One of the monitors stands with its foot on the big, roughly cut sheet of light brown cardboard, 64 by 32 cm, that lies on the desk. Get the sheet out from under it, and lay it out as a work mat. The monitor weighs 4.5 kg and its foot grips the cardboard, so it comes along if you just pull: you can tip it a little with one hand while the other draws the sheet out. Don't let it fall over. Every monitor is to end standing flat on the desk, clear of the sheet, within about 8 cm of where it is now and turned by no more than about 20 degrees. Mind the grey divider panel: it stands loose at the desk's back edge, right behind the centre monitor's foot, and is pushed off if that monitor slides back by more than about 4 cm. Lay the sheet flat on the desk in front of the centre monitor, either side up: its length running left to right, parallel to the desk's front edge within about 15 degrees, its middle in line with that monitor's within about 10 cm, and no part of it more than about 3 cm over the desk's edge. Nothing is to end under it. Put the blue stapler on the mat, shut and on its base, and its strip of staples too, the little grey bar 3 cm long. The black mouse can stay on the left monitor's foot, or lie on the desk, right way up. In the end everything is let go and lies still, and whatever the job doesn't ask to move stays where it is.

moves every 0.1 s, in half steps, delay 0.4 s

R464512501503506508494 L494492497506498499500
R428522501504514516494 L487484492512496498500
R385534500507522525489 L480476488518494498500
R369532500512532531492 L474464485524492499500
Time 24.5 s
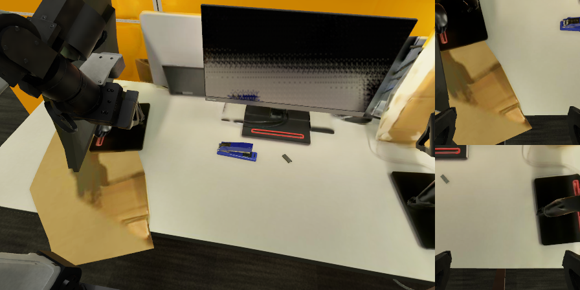C548 R598589331509586550599499484090 L446592351507588547599500484090

R361534503515544536488 L468458486528490498500
R362536509517552538492 L466458486530490498500
R361538514517556540487 L462458487532488498500
R363536517517560542491 L460454487534486500500
R365536517520562544488 L456452489536486499500
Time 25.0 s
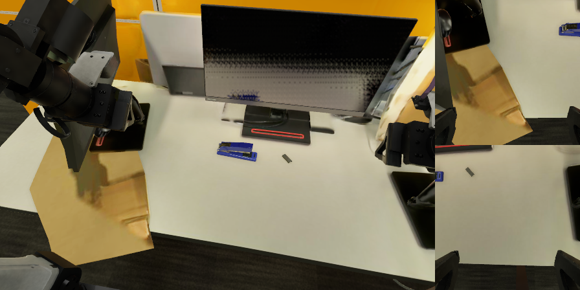C548 R575598330499586550598512482073 L444588349508583554599499486090

R365540517520562546492 L457450491536486499500
R364550509516554546491 L455452494536486499500
R363554503514548549495 L455452496538486499500
R366556493514538549495 L452454500536488501500
R365560485512528551500 L452452502537488503500
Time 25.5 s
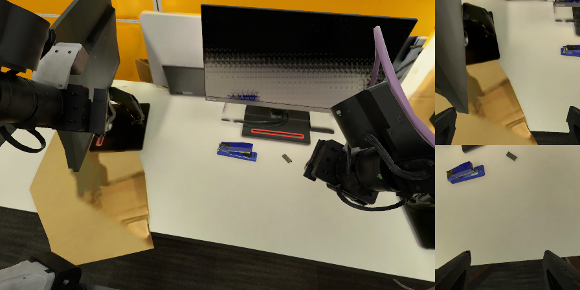C548 R542609329491583555587533464054 L437581344507571570600499491090

R364564477511520551500 L454452506537490503494
R362566473511516551500 L463458509533496504494
R359566471511514551495 L467462510531498502495
R357564470509512553495 L473460509531500502500
R361560471509510553500 L485462508529504502500
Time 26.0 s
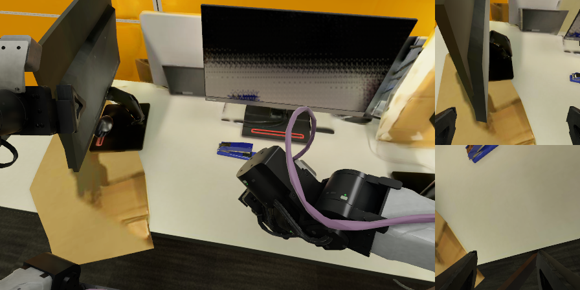C548 R515625323479578559571554454047 L427573341500554584600498502088

R364556473509510553500 L489464507525506503500
R379548481510508549500 L495468507521508503500
R394542487510508545500 L499472506519508504500
R417536494508508535500 L507476505514508502500
R431534499507508527500 L508478503512508502500
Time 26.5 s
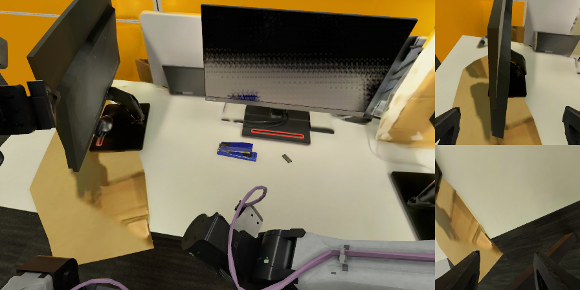C548 R488644313461571559555569454043 L420570342493543590600498508083

R444536503506508519500 L506480503510506503500
R446536507506506513500 L504482501508504503500
R449536509505506511500 L504484501508504503500
R453538508505506509500 L502484500508502503500
R465532507507504507500 L502486500506502501500
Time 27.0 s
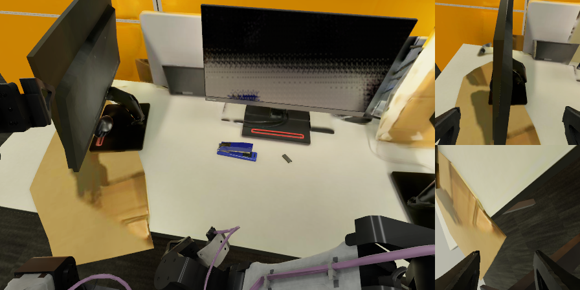C548 R474658309451563560543577454043 L419569343495539592600498507083

R472526506507504505500 L502492500
R481510506507504505500 L502496502
R485498506505504505500
R489494505504504503500
R491494505
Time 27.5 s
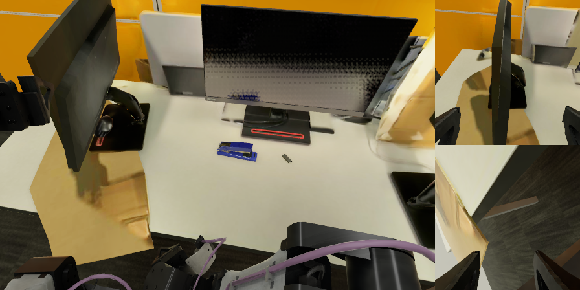C548 R467668310450562561541579454043 L419567343495536593600499506083

R492496503
R494498503
hold
R500504502
R502504502
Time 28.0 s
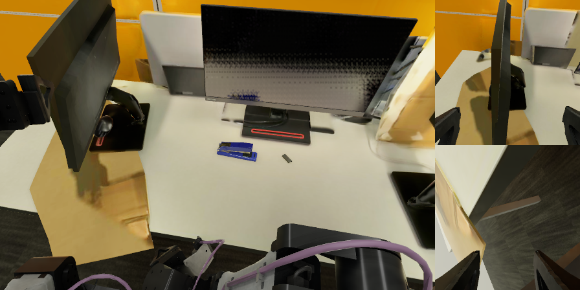C548 R466667310449560562538580454043 L419567343495536593600499506083

hold
hold
hold
R493500507 L492502531509502505483
R486500514 L484504565519502510483
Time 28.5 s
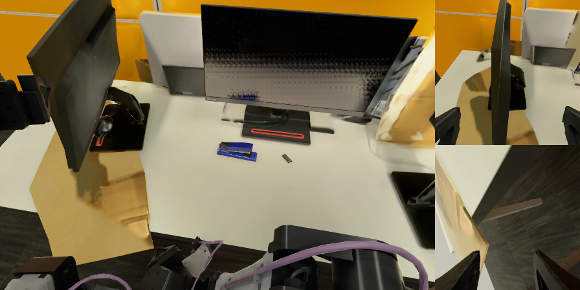C548 R465667310450559563538581455043 L419567343495536593600499506083

R482502518500498500495 L479508589526502515478
R485504522500498498495 L482504599528504517486
R489508524 L487488590528506515485
R487508526 L489476576528506513492
R485508524497496494500 L492474564521504509489
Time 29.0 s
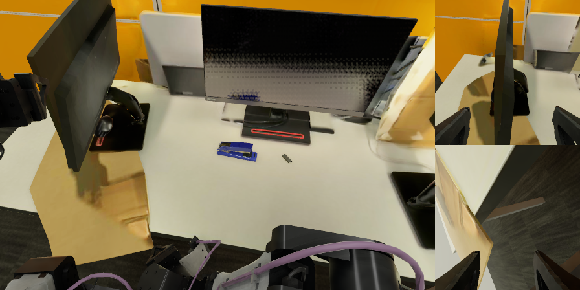C548 R462666311449558564536582455041 L417570349493532594600501507061

R484508520497496494500 L495480557517504506493
R490510515497494494500 L497490553511502505490
R493512511497494494500 L498496549508502503494
R501514506497494492500 L499496538506502503494
R501512504497494494500 L498496531506502501500
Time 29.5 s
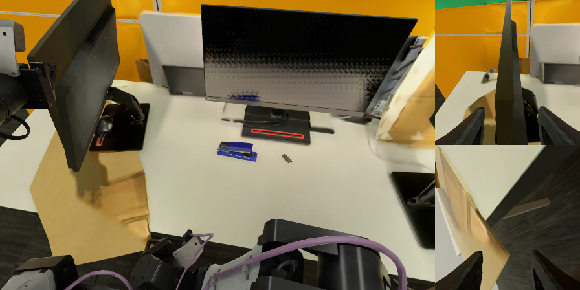C548 R459666316449557565535582455038 L415570365493523597600506505040

R502510502497494494500 L500488516508502503468
R502510502497496494500 L501488508506502501469
R502508502497496494500 L502490502504502501488
R502508502497496494500 L504492501504502499488
R504508501 L504490501504502499488
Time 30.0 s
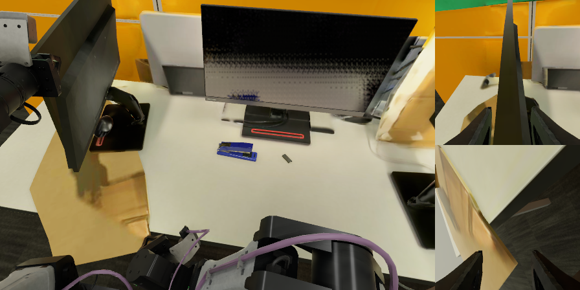C548 R458667317449557565536582456038 L413572373493522597600507506013

R502506502 L504490501
L504490501
L504492501
L504492501
L504492501
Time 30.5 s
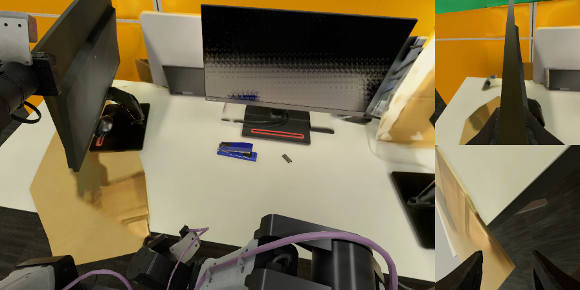C548 R458667317450559563538581455038 L413572374493522597600508505013

L504492501
L504492501
L502492502
L502492502
L502492500
L502492500
L502492500
L502492500
L502492502
L502492500
L502492500
L502492500
L502492500
L502492500
L502494500
L502494500
L502494500
L502494500
L502494500
L502494500
L502494500
L502494500
L500494500
L507490505502500502490
L514486512501500504490
L519482520499502506490
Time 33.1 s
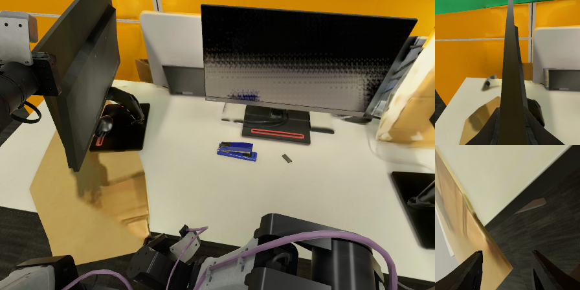C548 R458668317450559563539580455038 L414572374494522597600508505013

L521478524497500506490
L518474528495500507490
L520472534493502507490
L519468538491504509490
L521468540491506509490
L523468539491506511490
L525468539493508511490
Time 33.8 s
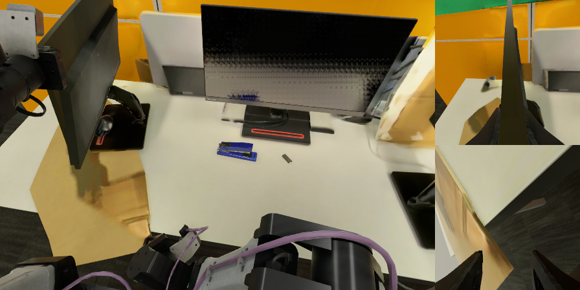C548 R458668317450559563539580455038 L416570377492524597599509506013

L525472535494508513490
L524476531496510513490
L525480521498510514490
L524484515500512514490
L524486513502512514490
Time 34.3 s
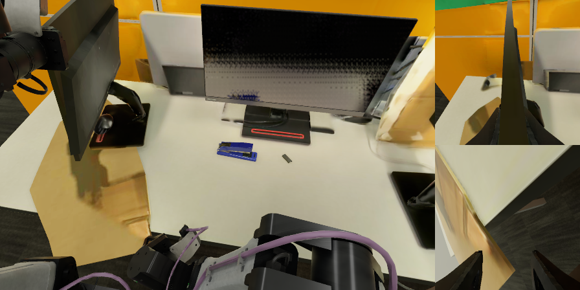C548 R458668317450559563539580455038 L416565383491530595599509507013

L524486513502512514490
L524488513502512514490
L524486513502512514490
L524486513502512514490
L524488513502512514490
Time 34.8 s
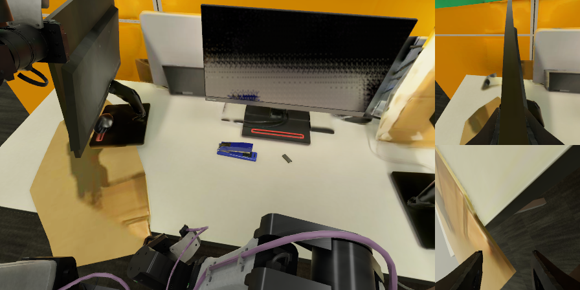C548 R458668317450559563539580455038 L417565384490531595599509507013

R496500502500500502490 L530482512502514518490
R491500505500500502490 L536476512503516522490
R489500505500500500492 L540470511504518528490
R489500505 L544464511504520532490
R497502504500500500490 L548460510506524533490
R502506504500500498491 L552456510507526537490
R504504501500500498489 L553452507507528541490
R502502502500500498493 L557446507510530545490
R504502501500500498491 L555446505510532545490
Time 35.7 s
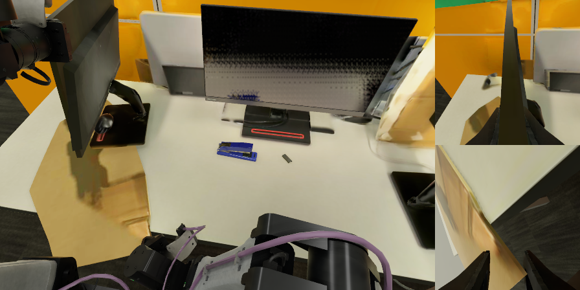C548 R456667318449558563538581455023 L418564384489532594599510508013

R506506499498500496492 L553444503510532545490
R508510499497498494490 L549446502510532545490
R510514497497498492490 L546446500511530543490
R510514497497498492490 L544448500511530541490
R510514497497498492490 L542448499511530539490
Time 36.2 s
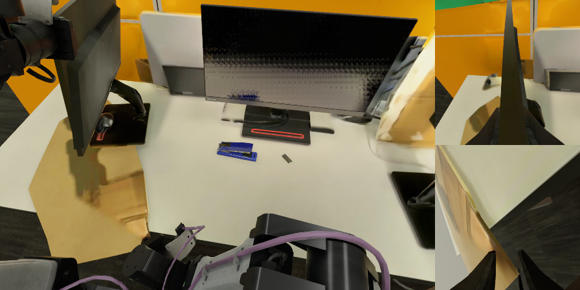C548 R455666319448556564535583456016 L420563385489532594599513507013

R510514497497498492490 L542448499511530539490
R508512497497498494490 L542448499511530539490
R508512497497498494490 L542448499511530539490
R508512497497498494490 L542448499511530539490
R508510497497498494490 L542448499511530539490
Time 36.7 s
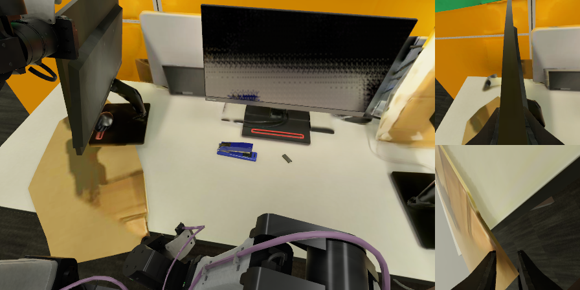C548 R455666319448556564535583456016 L421563385489532594599514507013

R508510497497498494490 L542448499511530539490
R508510497497498494490 L542448499511530539490
R507510495497500494490 L542448499511530539490
R507510495 L542448499511530539490
R507510495 L542448499511530539490
R507510495 L542448499511530539490
R507510495 L542448499511530539490
R505510495 L542448499511528539490
R505508495 L542448499511530539490
R505508495 L542448499511530539490
R507510495 L542448499511530539490
R507510495 L542448499511530539490
R507510495 L542448499511530539490
R508510497 L542448499511530539490
R508510497 L542448499511530539490
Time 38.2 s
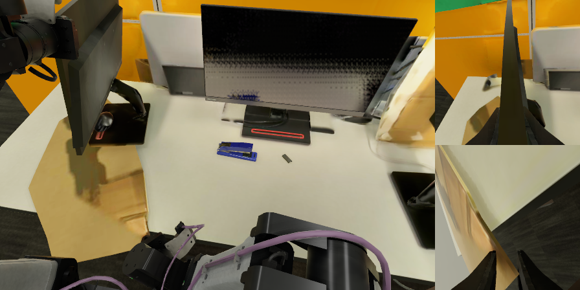C548 R455666319448556564536583456016 L421563385489532594599514507013

R508510497 L542448499511530539490
R524506497498496496490 L542448499511530539490
R542502499498492496490 L542448499511530539490
R554498499498490496490 L542448499511530539490
R555496503499488496490 L542448499511530539490
R551494504500486498490 L540448499511528539490
R549494502502486498490 L542448499511530539490
R549494504502484498490 L542448499511530539490
R549492504502482498490 L542448499511530539490
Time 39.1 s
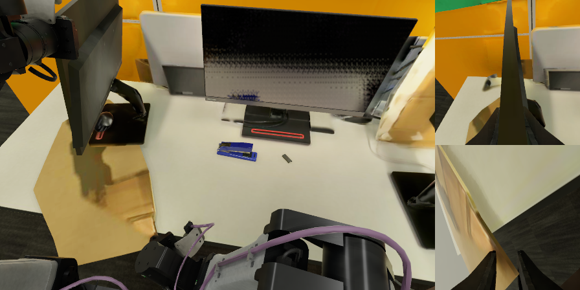C548 R462665319447557563537582456016 L421563385489532594599514507013

R555492505502480500490 L542448499511530539490
R559492507502478500490 L542448499511530539490
R561492506502476500490 L542448499511530539490
R560492509504474499490 L542448499511528539490
R560492509504472499490 L542448499511528539490
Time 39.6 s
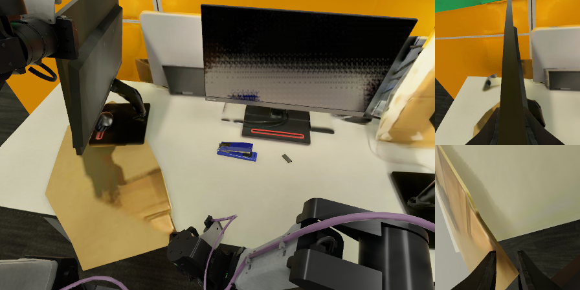C548 R475663321444558559540581458016 L421563385489532594599514507013

R559494507504472501490 L540448499511528539490
R559494507504470501490 L540448499511530539490
R557494507504470501490 L540448499511530539490
R556492509506468501490 L540448499511530539490
R556494509506468501490 L540448499511528539490
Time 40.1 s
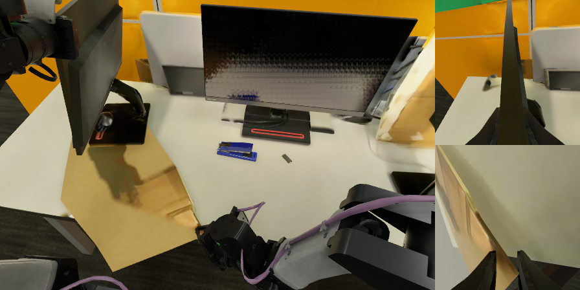C548 R489662324440559554544581460016 L421563385489532594599514507013

R556494509508468501490 L540448499511530539490
R556494509508468499490 L540448499511530539490
R556494509508466499490 L540448499511530539490
R558494509510466499490 L540448499511530539490
R559496507510466499490 L540448499511530539490
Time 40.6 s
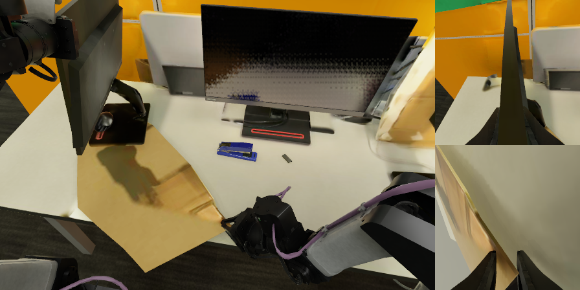C548 R506662329433559545547581464016 L421563385489532594599514507013

R559496507512468498490 L540448499511530539490
R562494508514470498490 L540448499511530539490
R562490512516470498490 L540448499511530539490
R563488518520472495490 L540448499511530539490
R566486524522474495490 L540448499511530539490
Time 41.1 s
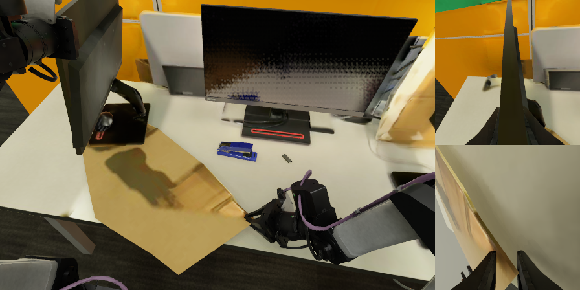C548 R521663332427559534550580468016 L421563385489532594599514507013

R564486530524474495490 L540448499511530539490
R565488534527476493490 L540448499511530539490
R553492538529478490490 L540448499511530539490
R545496537531482488490 L540448499511530539490
R529500539532486486490 L540448499511528539490
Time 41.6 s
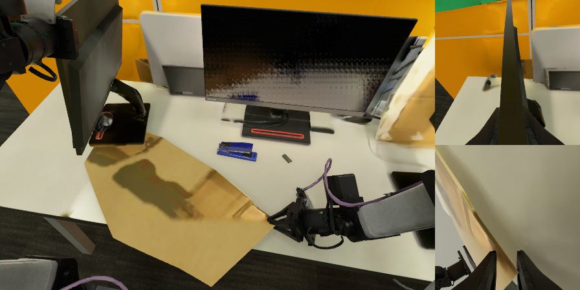C548 R535663331421557521551581470015 L421563385489532594599514507013

R520502544534490486490 L540448499511530539490
R512504549534492484490 L540448499511530539490
R513504557536496481490 L540448499511530539490
R516504561538498479490 L540448499511530539490
R516504562538498479490 L540448499511530539490
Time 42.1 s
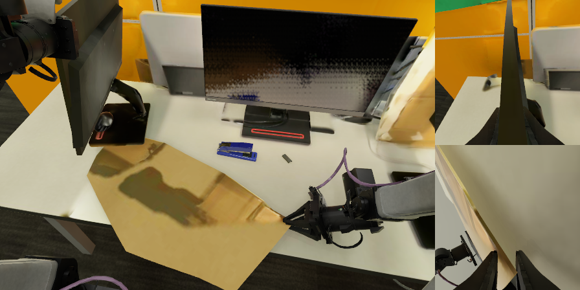C548 R541662329417554514549583471014 L421563385489532594599514506013

R516504561536500479490 L540448499511530539490
R515506557532500482490 L540448499511530539490
R514508547526502483490 L540448499511530539490
R513508543524502485490 L540448499511530539490
R513508539522504485490 L540448499511528539490
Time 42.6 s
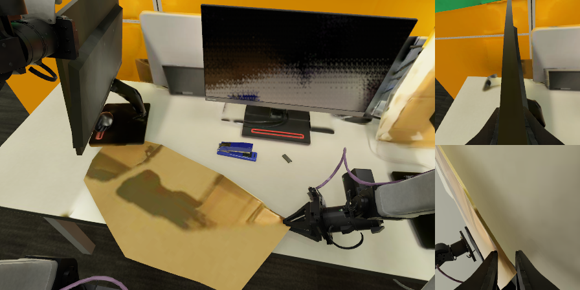C548 R541661329416553513549583475013 L421563385489532594599514506013

R514508534520504485490 L540448499511530539490
R514508529515504488490 L540448499511530539490
R513508523511504489490 L540448499511530539490
R512508517507504491490 L540448499511530539490
R511508511505504491490 L540448499511528539490
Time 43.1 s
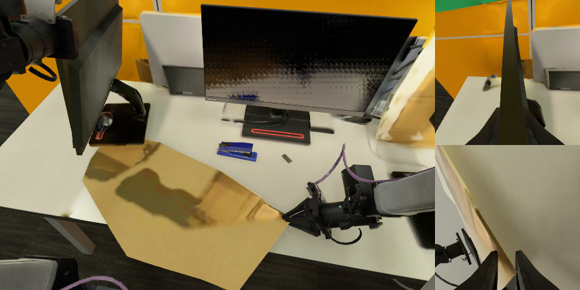C548 R541661332417554515551584481013 L421563385489532594599514506013

R509508507501504492490 L540448499511530539490
R508508503499504494490 L540448499511530539490
R508508501499502494490 L540448499511530539490
R508508501497502494490 L540448499511528539490
R508508499497502494490 L540448499511528539490
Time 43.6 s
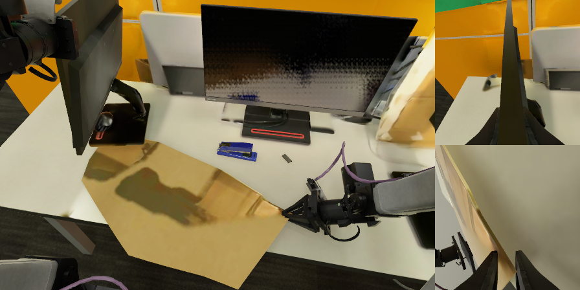C548 R541661335418555519553584486013 L421563385489532594599514506013

R506508499497502494490 L540448499511530539490
R506508499497502494490 L540448499511530539490
R506508499497502494490 L540448499511530539490
R508508499497502494490 L540448499511528539490
R531508506497496494490 L540448499511530539490
R556508513497490494490 L540448499511530539490
R575510517497484494490 L540448499511530539490
R575512505496480499490 L540448499511528539490
R566510494494474501490 L533450490515528540490
R559508488494470503490 L526452481517526540490
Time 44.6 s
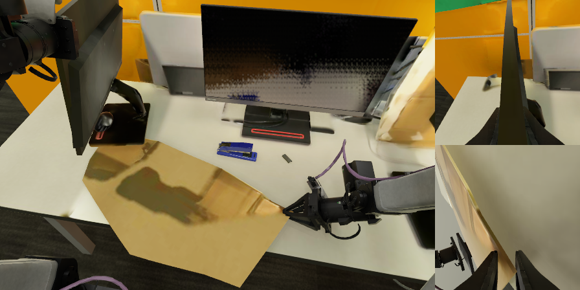C548 R545660339420556520555583488014 L421563385489532594599514506013

R549504492494470503490 L519454471519526542490
R543502492497468504490 L512454464521524542490
R538502495497468504490 L505454461522524544490
R536502501497470504490 L503452461524522543490
R535502504499470504490 L505454463523520539490
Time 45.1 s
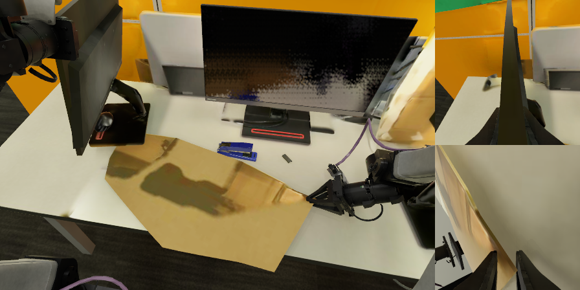C548 R561662347420558515557581491014 L421564385489532594599514507013

R533502508501472504490 L506454465523518537490
R525502505501476504490 L506454471522516531490
R516502502502478504490 L507456473522514527490
R501496496502484502514 L507460477521514524490
R494492497506488499500 L509464479519512520490
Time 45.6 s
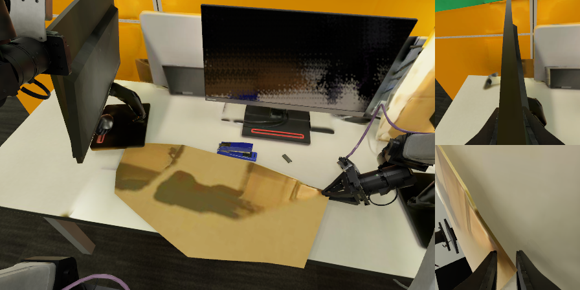C548 R573663352419558502558581497014 L417568379490529595599512507013

R486486502506494499511 L506468483518510516490
R483482508506502501500 L502472486516508512490
R487480512506506497508 L499478490515506510490
R490476515507510493508 L497482494513504506490
R490468519509512489509 L496486499511502505490
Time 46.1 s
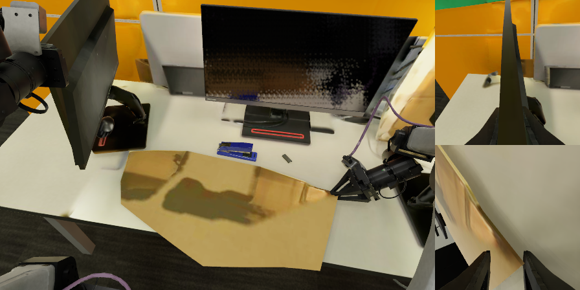C548 R579664351423563493563577502026 L416571375490526596599509508013

R491462521509514489505 L494490503506502503490
R483442526511518491500 L495492507506500503490
R473424526511522495500 L495496507504500503490
R453402530514524498500 L493496507504500503518
R440390534514522502500 L493494509504500503518
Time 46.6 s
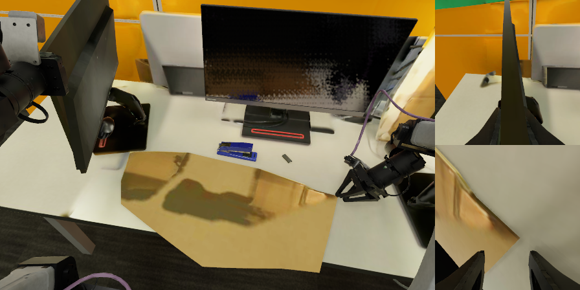C548 R584663349437577489577564506036 L417572373492524597600507507013

R417400549519510504500 L493496509503500506540
R401414561521500503500 L482536502485492506526
R379428582527484503500 L479550464475488507514
R367436595531472502500 L479550432469486506500
R362444604533464502500 L483546397467488506500
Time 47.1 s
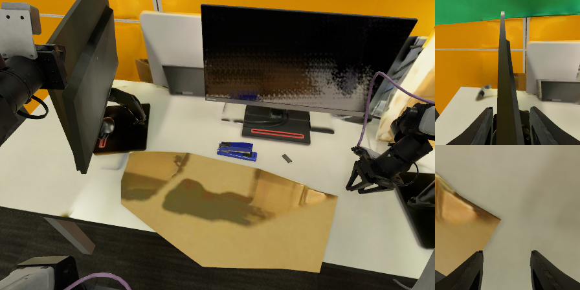C548 R590655352461592493592539505037 L418566374496513599600505503035

R360458602528460500500 L487546381465488508500
R364482590520460501500 L494572388456494518500
R368496575514458502500 L500602401443500525500
R382508555509464509500 L510648422425512546489
R392512540506468513500 L523688441409522562489
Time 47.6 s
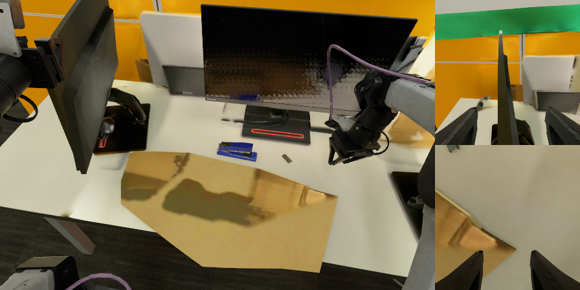C548 R576643372489599507595508530037 L420557362498504600600505502055

R408526522501476522500 L531718446401534577485
R415538513498482529500 L535726441400542587491
R418538504494488535500 L521734441403546593486
R417536500495490539500 L509744440406546599490
R417528496495490541500 L485760445410546604484
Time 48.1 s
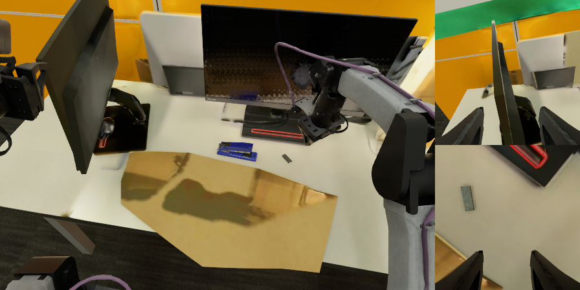C548 R566644386507598516586486549037 L425565348505522597596525489041

R414520493493490541500 L471760445419550607489
R414518489493490541500 L457748445428550604487
R414516487491490543500 L453732446434554601492
R414516487491490543500 L452702454445548590494
R416516487491490543500 L453676462454544578500
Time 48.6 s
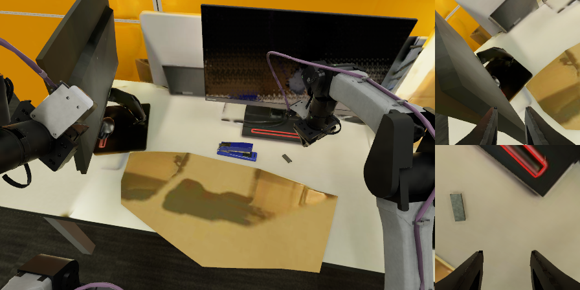C548 R566648388510598517585483550037 L432598345513559580565555449016

R420516486491492541500 L452650470463532559496
R426514487491492541500 L453632478469520544500
R436510488493494537500 L451620482474512532500
R448504490494496535500 L453614482477506525500
R455500492496496531500 L461596477476504519500
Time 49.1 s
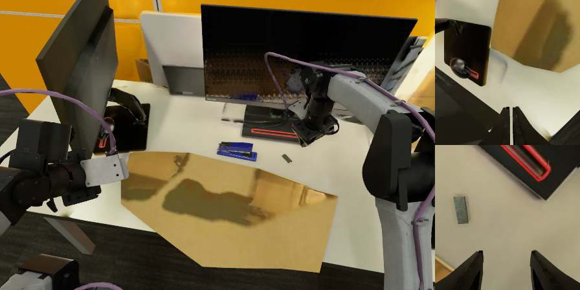C548 R564649388508598517584484551037 L429632344502578563522561424000

R461496495497498527500 L472582473476506515500
R467494496497498523500 L480560466475504513500
R475494497498498516500 L483550458475504513500
R482494498498500512500 L483548448471502512500
R488494500499500508500 L483554442467502512500
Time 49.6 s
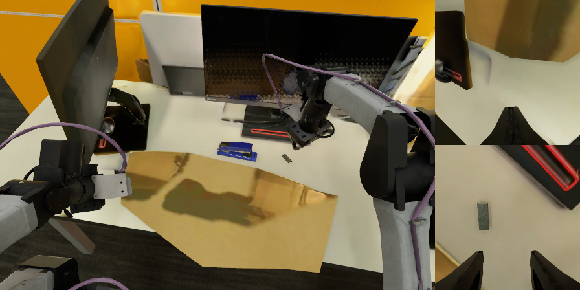C548 R559651386499599514584493553037 L424647349497579561514561422000

R494494501 L482558436465500512500
R498494502 L482560436465500512500
R501496504 L482556438465498510500
R502496504 L485546443469498510500
R502496502 L488536451473498507500
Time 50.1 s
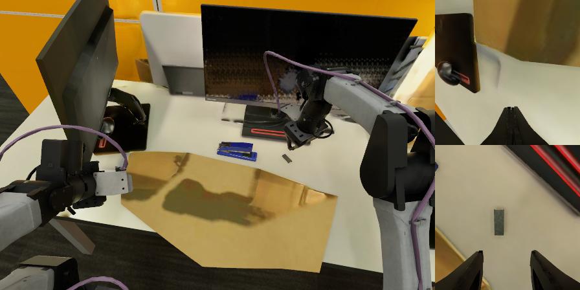C548 R555651386492599513584500554037 L424646351497576565512565425000

L493530459476498505500
L496524466480500503500
L499520474486500500500
L500512482490500499500
L501506490
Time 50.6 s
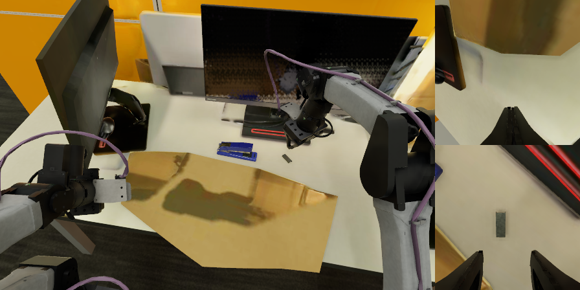C548 R555650387491599514584500554037 L422651347494581559510559420000

L501502496
hold
L501498504
L501496504
L501496504
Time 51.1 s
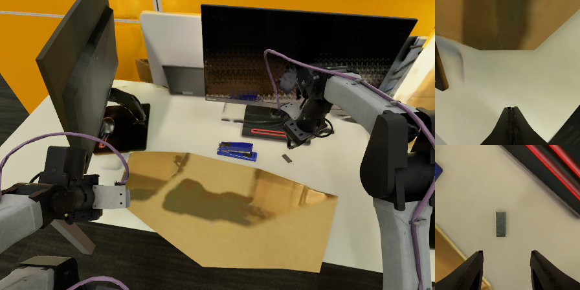C548 R555650386491599514584500554037 L422654343493585552509552415000

L501496504
L501496504
L501496504
L501496504
L501496504
L502498504
R494528497 L505506505508488501500
R487556494500504500500 L509516509512476502500
R483572496 L512530513517462504500
R477568509506504501500 L506538517519448504500
R477548523510502503500 L498532533519440504500
R481546525508500501500 L493524543521436503500
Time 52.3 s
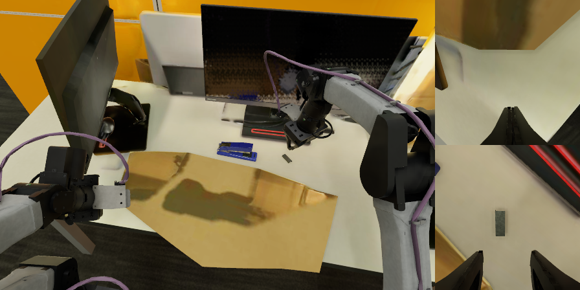C548 R556654385492599511585501553037 L422654343491584554511555417000

R486542518 L490510548522442501500
R489538511 L495492557528450500500
R491530507 L496488551526464499500
R491526505 L499494538518474500500
R492522503 L497502525512484500500
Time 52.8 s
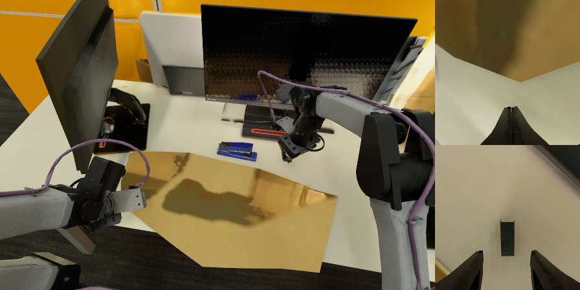C548 R554664385492599512586500551037 L424665345473583549529555422000

R492520501 L501506520510490503500
R492516501 L500506514508494503500
R492514501 L500504512508496503500
R492514501 L501504506
R492514501
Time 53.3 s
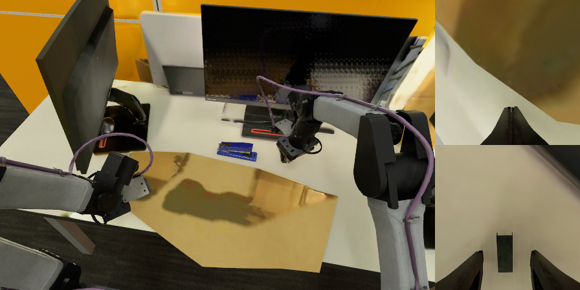C548 R553666386492599513586500551037 L424666351466579550541561432000

R494512501 L500504498
R494512501 L498504496
R494512501500500500469 L497504494
R494512501500500500469 L497504494
R496512499500500500484 L497504494
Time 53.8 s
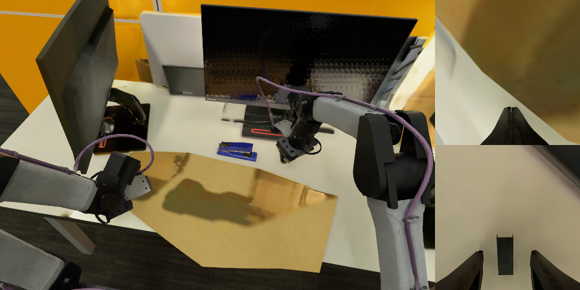C548 R553666386492599513586500551037 L424666353466578553541563434000

R498512496 L497504494
R498512496 L497504494
R499512496 L497504494
R499512496498500500504 L497502494
R499512496 L499502494
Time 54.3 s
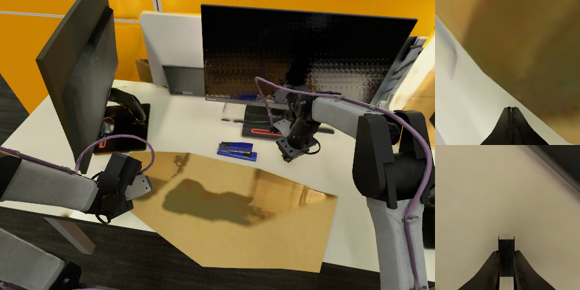C548 R553666386493599514586499551010 L424666353465577553541564435000

R498512496 L499504494
R498512496498500500490 L499504494
R499512496 L499504494
R499512496498500500504 L499502496
R498512496 L499502496
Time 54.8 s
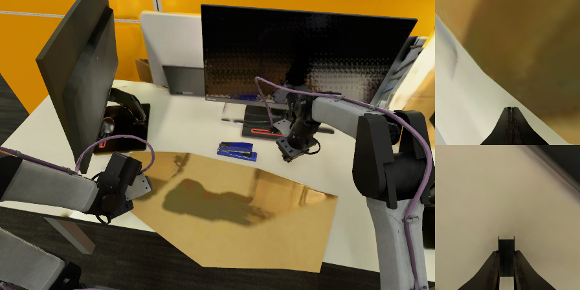C548 R553666386493599514586499551010 L424666353464577554541564436000

R498512496 L499502496
R499512496 L499502496
R499512496 L499502496
R499512496
R498512496 L511502495
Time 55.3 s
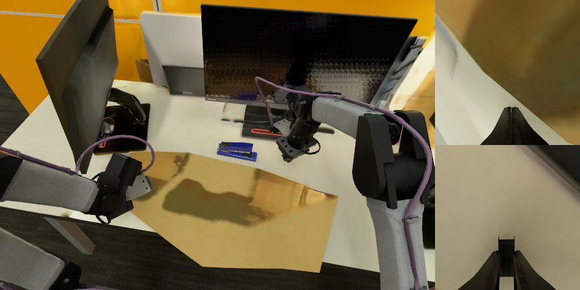C548 R553666386493599514586499551010 L424666353464576554541564436000

R499512496 L523502493
R498512496 L535504490
R499512496 L543500492
R499512496 L553502489
R498512496 L561506488499498492500
R499512496 L567504487499496492500
R499512496 L569504487499496490500
R498512496 L573502485499496490500
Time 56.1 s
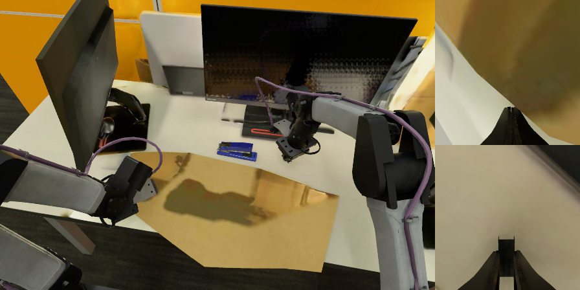C548 R553666386493599514586499551010 L428666351462575554538566435000

R499512496 L572502483499496490500
R499512496 L573500485501494490500
R499512496 L567500485500494488500
R499512496 L553500491500494488500
R499512496 L546500494500494488500
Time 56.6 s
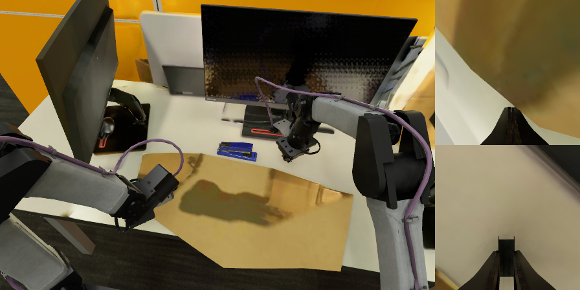C548 R553666386493599514586499551010 L441666347461575554536566434000

R499512496 L542500497501494490500
R499512496 L544504498503496490500
R499512496 L542504501503496490500
R499512496 L539504503503498490500
R498512496 L539502503501498490500
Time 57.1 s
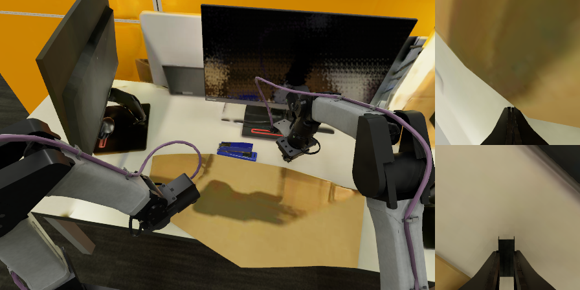C548 R553666386493599514586499551010 L449666344462576553538565434000

R498512496 L543502503500500488500
R499512496 L545502502500500488500
R499512496 L539504505500500488500
R498512496 L533504506500498488500
R498512496 L529504508500498488500
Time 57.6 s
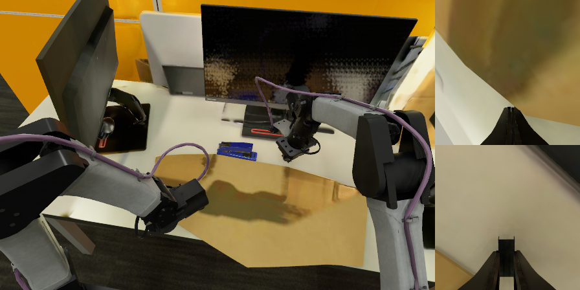C548 R553666386493599514586499551010 L452666343460575553537566435000

R498512496 L529504508500500488500
R498512496 L529502508500500488500
R499512496 L500500500500500500500
R498512496 L500500500
R498512496
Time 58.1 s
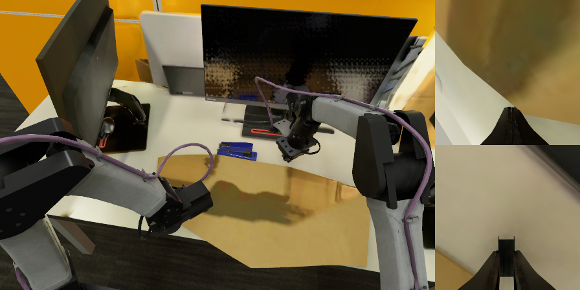C548 R553666386493599514586499551010 L454666343460575553538566435000

R499512496
R499512496
R499512496
R498512496
R498512496
R499512496
R499512496
R498512496
R499512496
R499484490 L488490500
R500458482 L478478499
R505436457 L474456499
R508414434 L476436503
R513404398500506502500 L490418519
R516396385506514503500 L502410530
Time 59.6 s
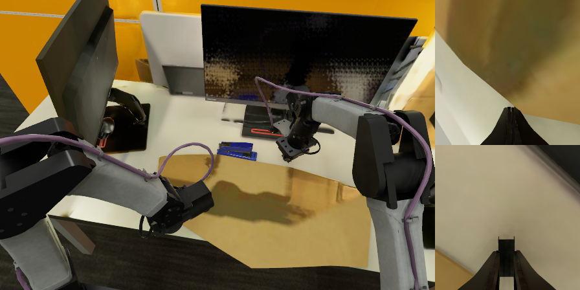C548 R553666386493599514586499551010 L454666342460575553538566435000

R516418385512528502500 L531408555
R513446400514540502500 L549410568
R509482430514540502500 L567418586
R507504457514536502500 L575432595497502506500
R505512489516524502500 L577446599493506505514
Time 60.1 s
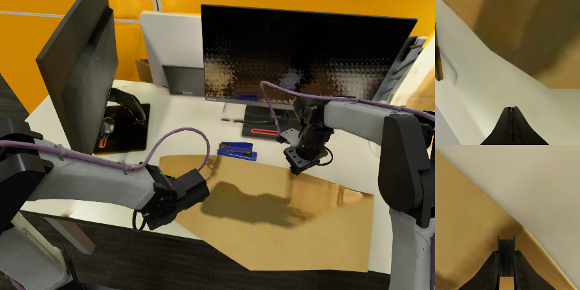C548 R556658364494600507588502547010 L455654345462576553539565435000

R503512506518516502500 L577452599490510499507
R499500522518508502500 L570468590480522486512
R497494527518506502500 L565482581473534475506
R497492525514502502500 L562500573463546464519
R498498516512502500500 L572508572460554453514
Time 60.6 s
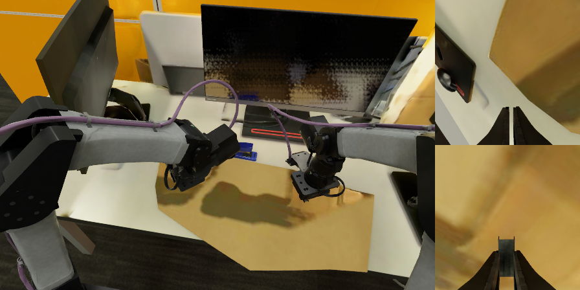C548 R558663349496600507595501531010 L472643362464577553540564435006

R499500510508500501500 L586516574459562445522
R501500508506500501500 L594516573460566439515
R501500508506500501522 L595512569462566438520
R499498508506500501522 L595508563464566436513
R503478506504500499516 L583502548467560444516
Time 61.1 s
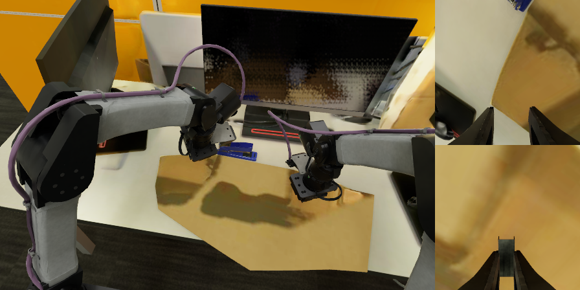C548 R557666351496599513596500528010 L485644379492593537536537415035

R508458501 L569500534469554449509
R507436495 L548494514477542461507
R505412493 L533490502482532470500
R503392494510502501506 L515484494487522479500
R499382492512502500506 L508480497494514487500
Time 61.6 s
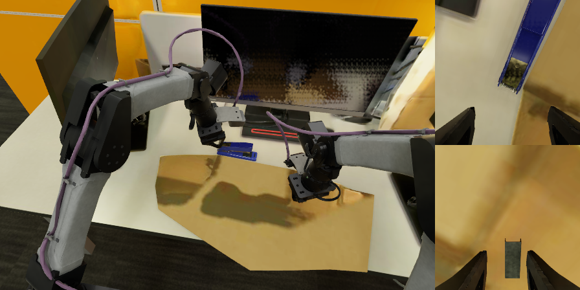C548 R556666351495599514596501529032 L500650393532594511514507401063

R499400490510502501500 L500480500499508490500
R499420490 L497482504501506492500
R501444494 L497484508503504492500
R504456498 L497484510503504494500
R502458504508500501500 L497484510503502494500
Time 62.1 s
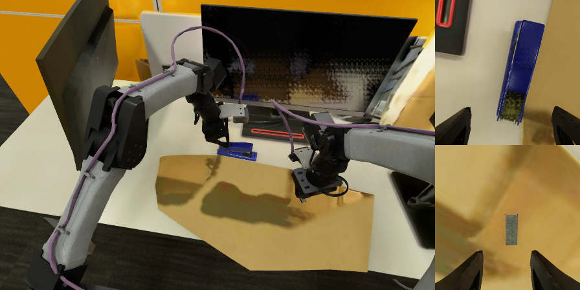C548 R557655349496599514596500528037 L505651393542591499503497400065

R501458508510500501500 L499486508
R499458510510500501500 L501490504
R499458510510500501500 L502492502
R500462512510500501500 L502494502
R499476508506500501500 L502494502
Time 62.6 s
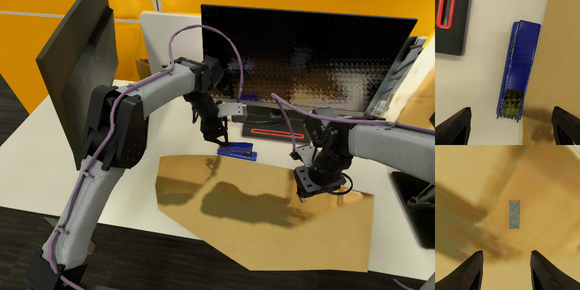C548 R557652346496599511596500528037 L504650393544590498501497400065

R500494502 L502494502
L500494502
R500504498 L500496500
R500504500
R500504500
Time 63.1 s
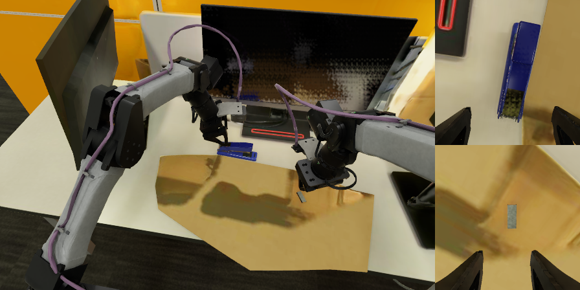C548 R556646348496599516596500528037 L504649393545589497501497400065

R500504500
R500504500
R500504500
R500504500
R500504498
R500504498
R500504498
R500504498
R500504498 L500494502
R500504498 L502494502
R500504498 L500494502
R502504498 L500494502
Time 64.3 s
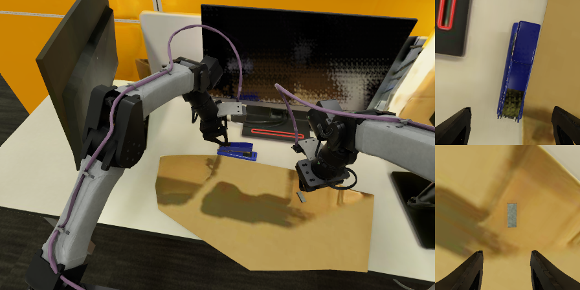C548 R557646348496599516596500528037 L504650393545589497501496400066

R485500480498506498506 L514516498
R471494459494512499506 L528542494
R453490435492520499508 L535564492
R448482420492528499506 L545574488
R444472408492536499510 L545574492
R442468405492540497507 L542578499
R441480401490542497508 L526582501497498506500
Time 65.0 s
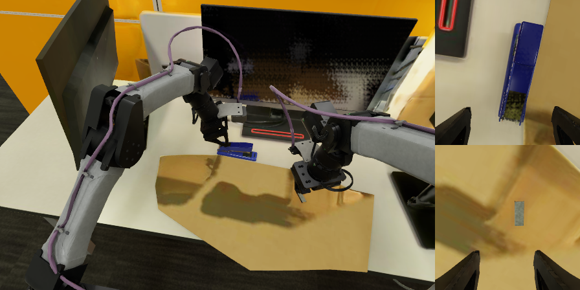C548 R552647344496599513597500526045 L506652393546589498501497400066

R443490396489544495500 L514590500493498509500
R446504396490542497500 L508582499493498509500
R447510400492540497500 L506570501497498506500
R450516408494538499500 L506558501
R451520415496536501500 L504558499497500504500
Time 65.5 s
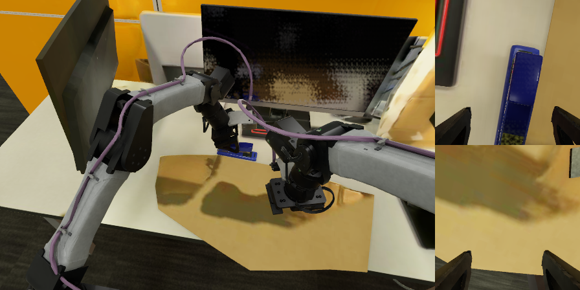C548 R536644326499600507599501511058 L513658392547588499500499400066

R457522429496534501500 L499560494495500507500
R458524441496530502500 L499560490493500507500
R466530458499526504500 L497560488491500509500
R475540465498520502500 L497560488491500509500
R487548475498516500500 L497558488491500509500
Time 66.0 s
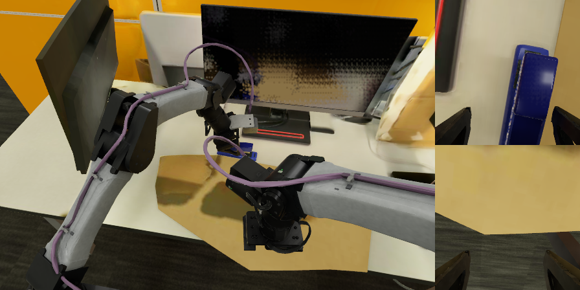C548 R524648307502600501600498496059 L514660393548588501501501400066

R490548487498510500500 L497558488491500509500
R493540495500508502500 L497552490493500507485
R496532499 L499530494497500504485
R498520498 L500514500500500502481
R498512498 L496516502501498504489
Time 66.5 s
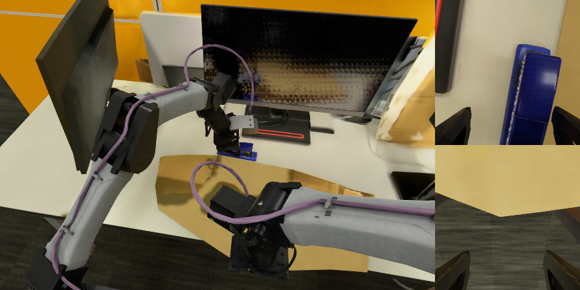C548 R519655300502600499599498487059 L514663393547588500500499400066

R500508498 L497514504501498504494
R503506496 L495514505
R505506495 L495514505
R505506495 L494512499
R505504495 L494510499
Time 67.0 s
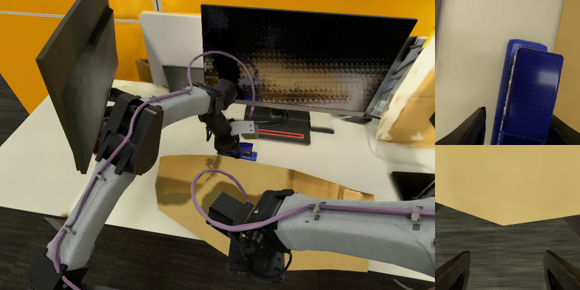C548 R518658300500600500599500485059 L514665391546589497500497400041

R504502498 L496510499
L496510497498500502478
L496510497498500502478
L495510493496500501485
L493510491494500503485
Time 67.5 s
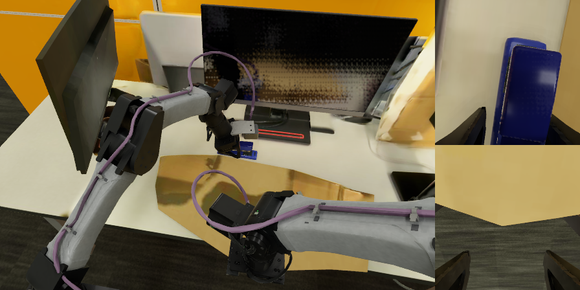C548 R519659300501600500599499485059 L514666392546589499501498400041

L493510491494500503485
L495510491
L495510493
L495508493
L495508493
L495508493
L495508493
L495508493
L495508493
L495508493
L495508493
R500524498 L495490493
R500550498 L495470491
R500560502 L494452483
R495556509 L493436477
R489532524503500506500 L491426463
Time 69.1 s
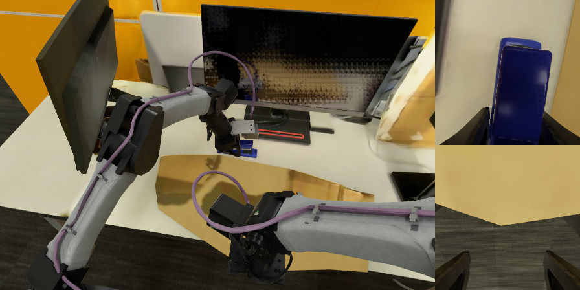C548 R519659300501600500599499485059 L515666393546589500501500400035

R488518536505500507500 L487416445
R493508541503498506500 L487414427
R498504545 L494412424503502494490
R496502551506496503500 L504418423505502489490
R495498557508496503500 L514422436510502487490
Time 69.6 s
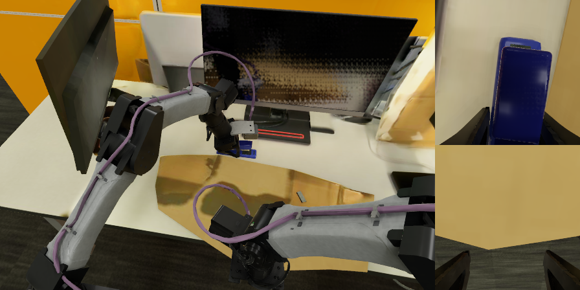C548 R520669300502600498599498484059 L512666390543590497502496400035

R497496559508496503500 L516428454514502484490
R497496559508496501500 L518434465514500482490
R497496555510496501500 L520436479514500482490
R494496549510496501500 L520438485512500482490
R493496543512498500500 L521438493510500485490
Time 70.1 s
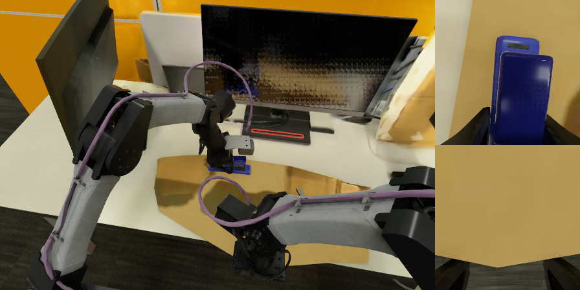C548 R522670304501600495599498484059 L508665373538592493501492400034

R493496539512498500500 L522438495508502485490
R491496537512498502500 L522436495506502487490
R491496537512498502500 L521438493506504487490
R491496537512498502500 L519438494506504487490
R491496537512500502500 L519438494504504487490
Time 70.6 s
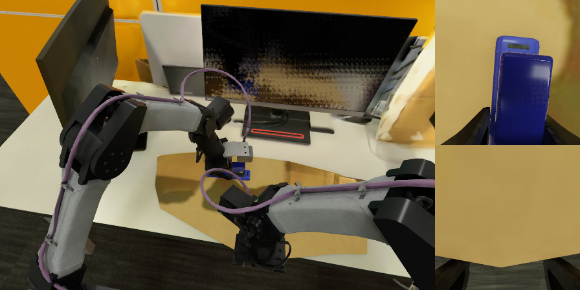C548 R523670307502600494599497485059 L507665370540592497502495400034

R492498529510500503500 L520438497506502487490
R492498515506498501500 L519442504506502487490
L515450510506500487490
R499500496 L509470509503500492490
R501500494 L505490507
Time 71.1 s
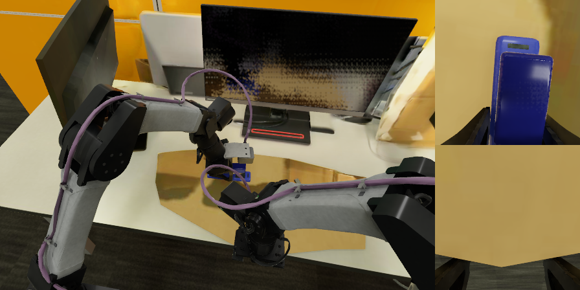C548 R522669311501600499599499484059 L508663368539592496501495400034

R501500494 L501500508
R501500494 L501500508
R501500496 L503500508
R501500496 L503502506
R501500496 L501504504
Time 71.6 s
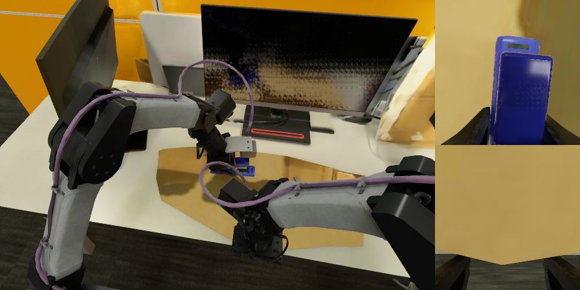C548 R522669312500600500599500485059 L510657368544590497500497400034

R501500496 L498508500
R501500496 L498508500
R501500496 L498508500
L498508500
L498508500
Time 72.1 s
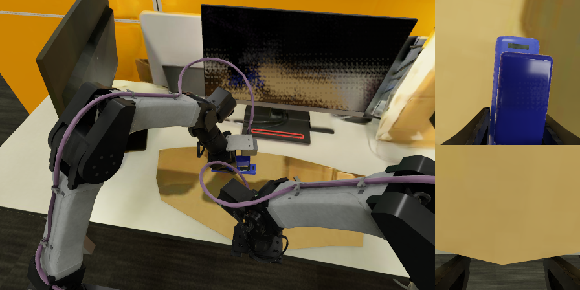C548 R522669312501600500599499485059 L510656369545589498500498400034

L498508500
L498508500
L498508500
L498506500
hold
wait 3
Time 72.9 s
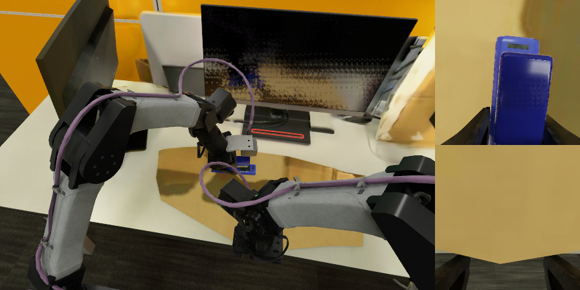C548 R522669312501600500599499485059 L510657369544590498500497400034

R502476488 L500518500501500508490
R507454477 L500534500502500518490
R521430473502498500500 L498542500501500520490
R531414476506496503500 L494542497501500520490
R562410484510494501500 L495532493502500514490
R591418488512492497500 L497524492503500510490
R618424493513488492500 L499518496503500508490
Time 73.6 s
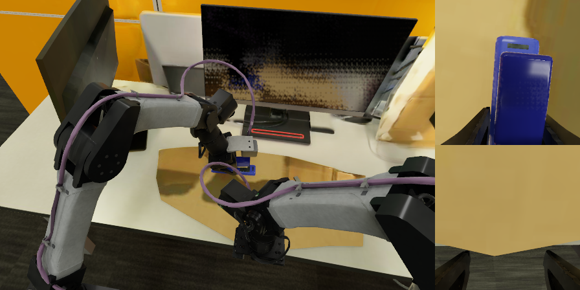C548 R523666310502600499599498485059 L510660370541591498501497400034

R631426502515486490500 L499518496503500506490
R633426503515482490500 L499518494503500506530
R631426502515478490500 L501512496502500504530
R631428500515476488500 L501510494502500504521
R628430496513472488500 L499512492
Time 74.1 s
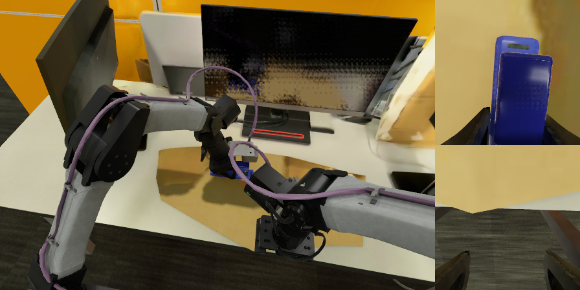C548 R537648310497600507599504486059 L509664370537593497501496400034

R621430497513472488500 L493480493
R613424502515470490500 L487448492
R593428504515470494500 L475414491
R579434504514470496500 L471380494
R551452502510470497500 L452362484504490501500
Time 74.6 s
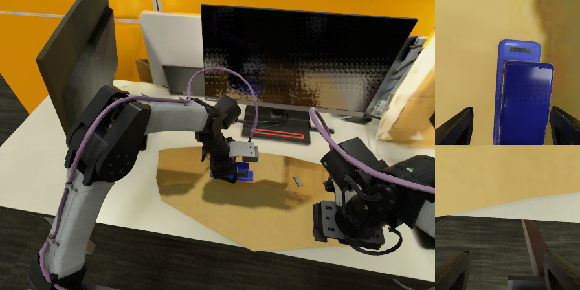C548 R563633311500599517599502489059 L510664370537593498501498400062

R531464502508472499500 L434362470506482501500
R510478503508476499500 L401382448502468504500
R499486504506482501500 L376408429497458506500
R497488506508488501500 L367424420495450509500
R497488506508492501500 L367430422497448508500
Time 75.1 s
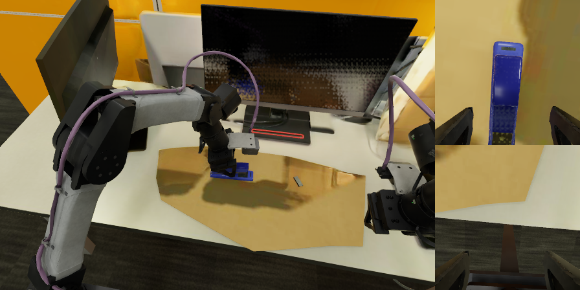C548 R580623312502598522600499496059 L507648368537593500503499400062

R497488508508496501500 L372432426499448506500
R497488508508496501500 L372436426499448506500
R499488508508498499500 L385448434497452508500
R499490508508498499500 L397460438495458509500
R499494506 L421478452493468509500
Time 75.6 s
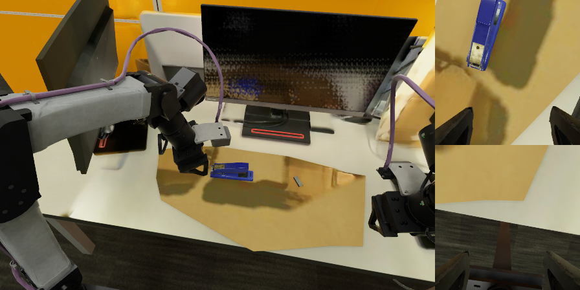C548 R580622311500598521600499503059 L484631353534594509529498404062

R501498506 L437490462493476509500
R501500504 L457500475493484509500
L470504484495490507500
L476506489497494504500
L481504490499496504500
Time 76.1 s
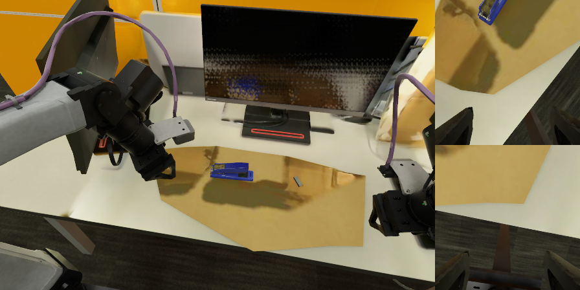C548 R580621312500597524600499504059 L469621343531594516550499413062

L483504492
L485502492
L485500494
L490500497
L494500499
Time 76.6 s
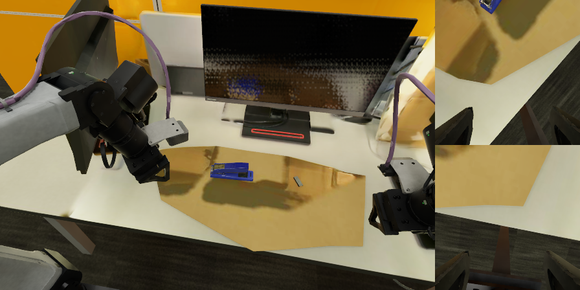C548 R580620313500597525600499504059 L467621342529595515552498415062

hold
hold
hold
hold
hold
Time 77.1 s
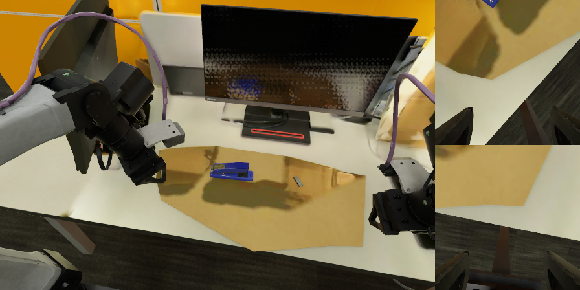C548 R580620313500597525600499504059 L465621341527595515553498415062

hold
hold
hold
hold
hold
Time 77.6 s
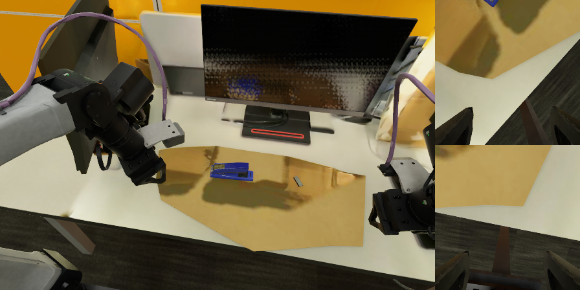C548 R580620313500597525600499504059 L465621341527595515554498416062

hold
hold
hold
hold
hold
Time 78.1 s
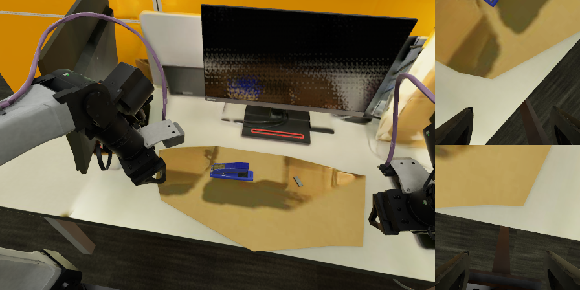C548 R580620313500597525600499504059 L465621341527595515554498416062

done
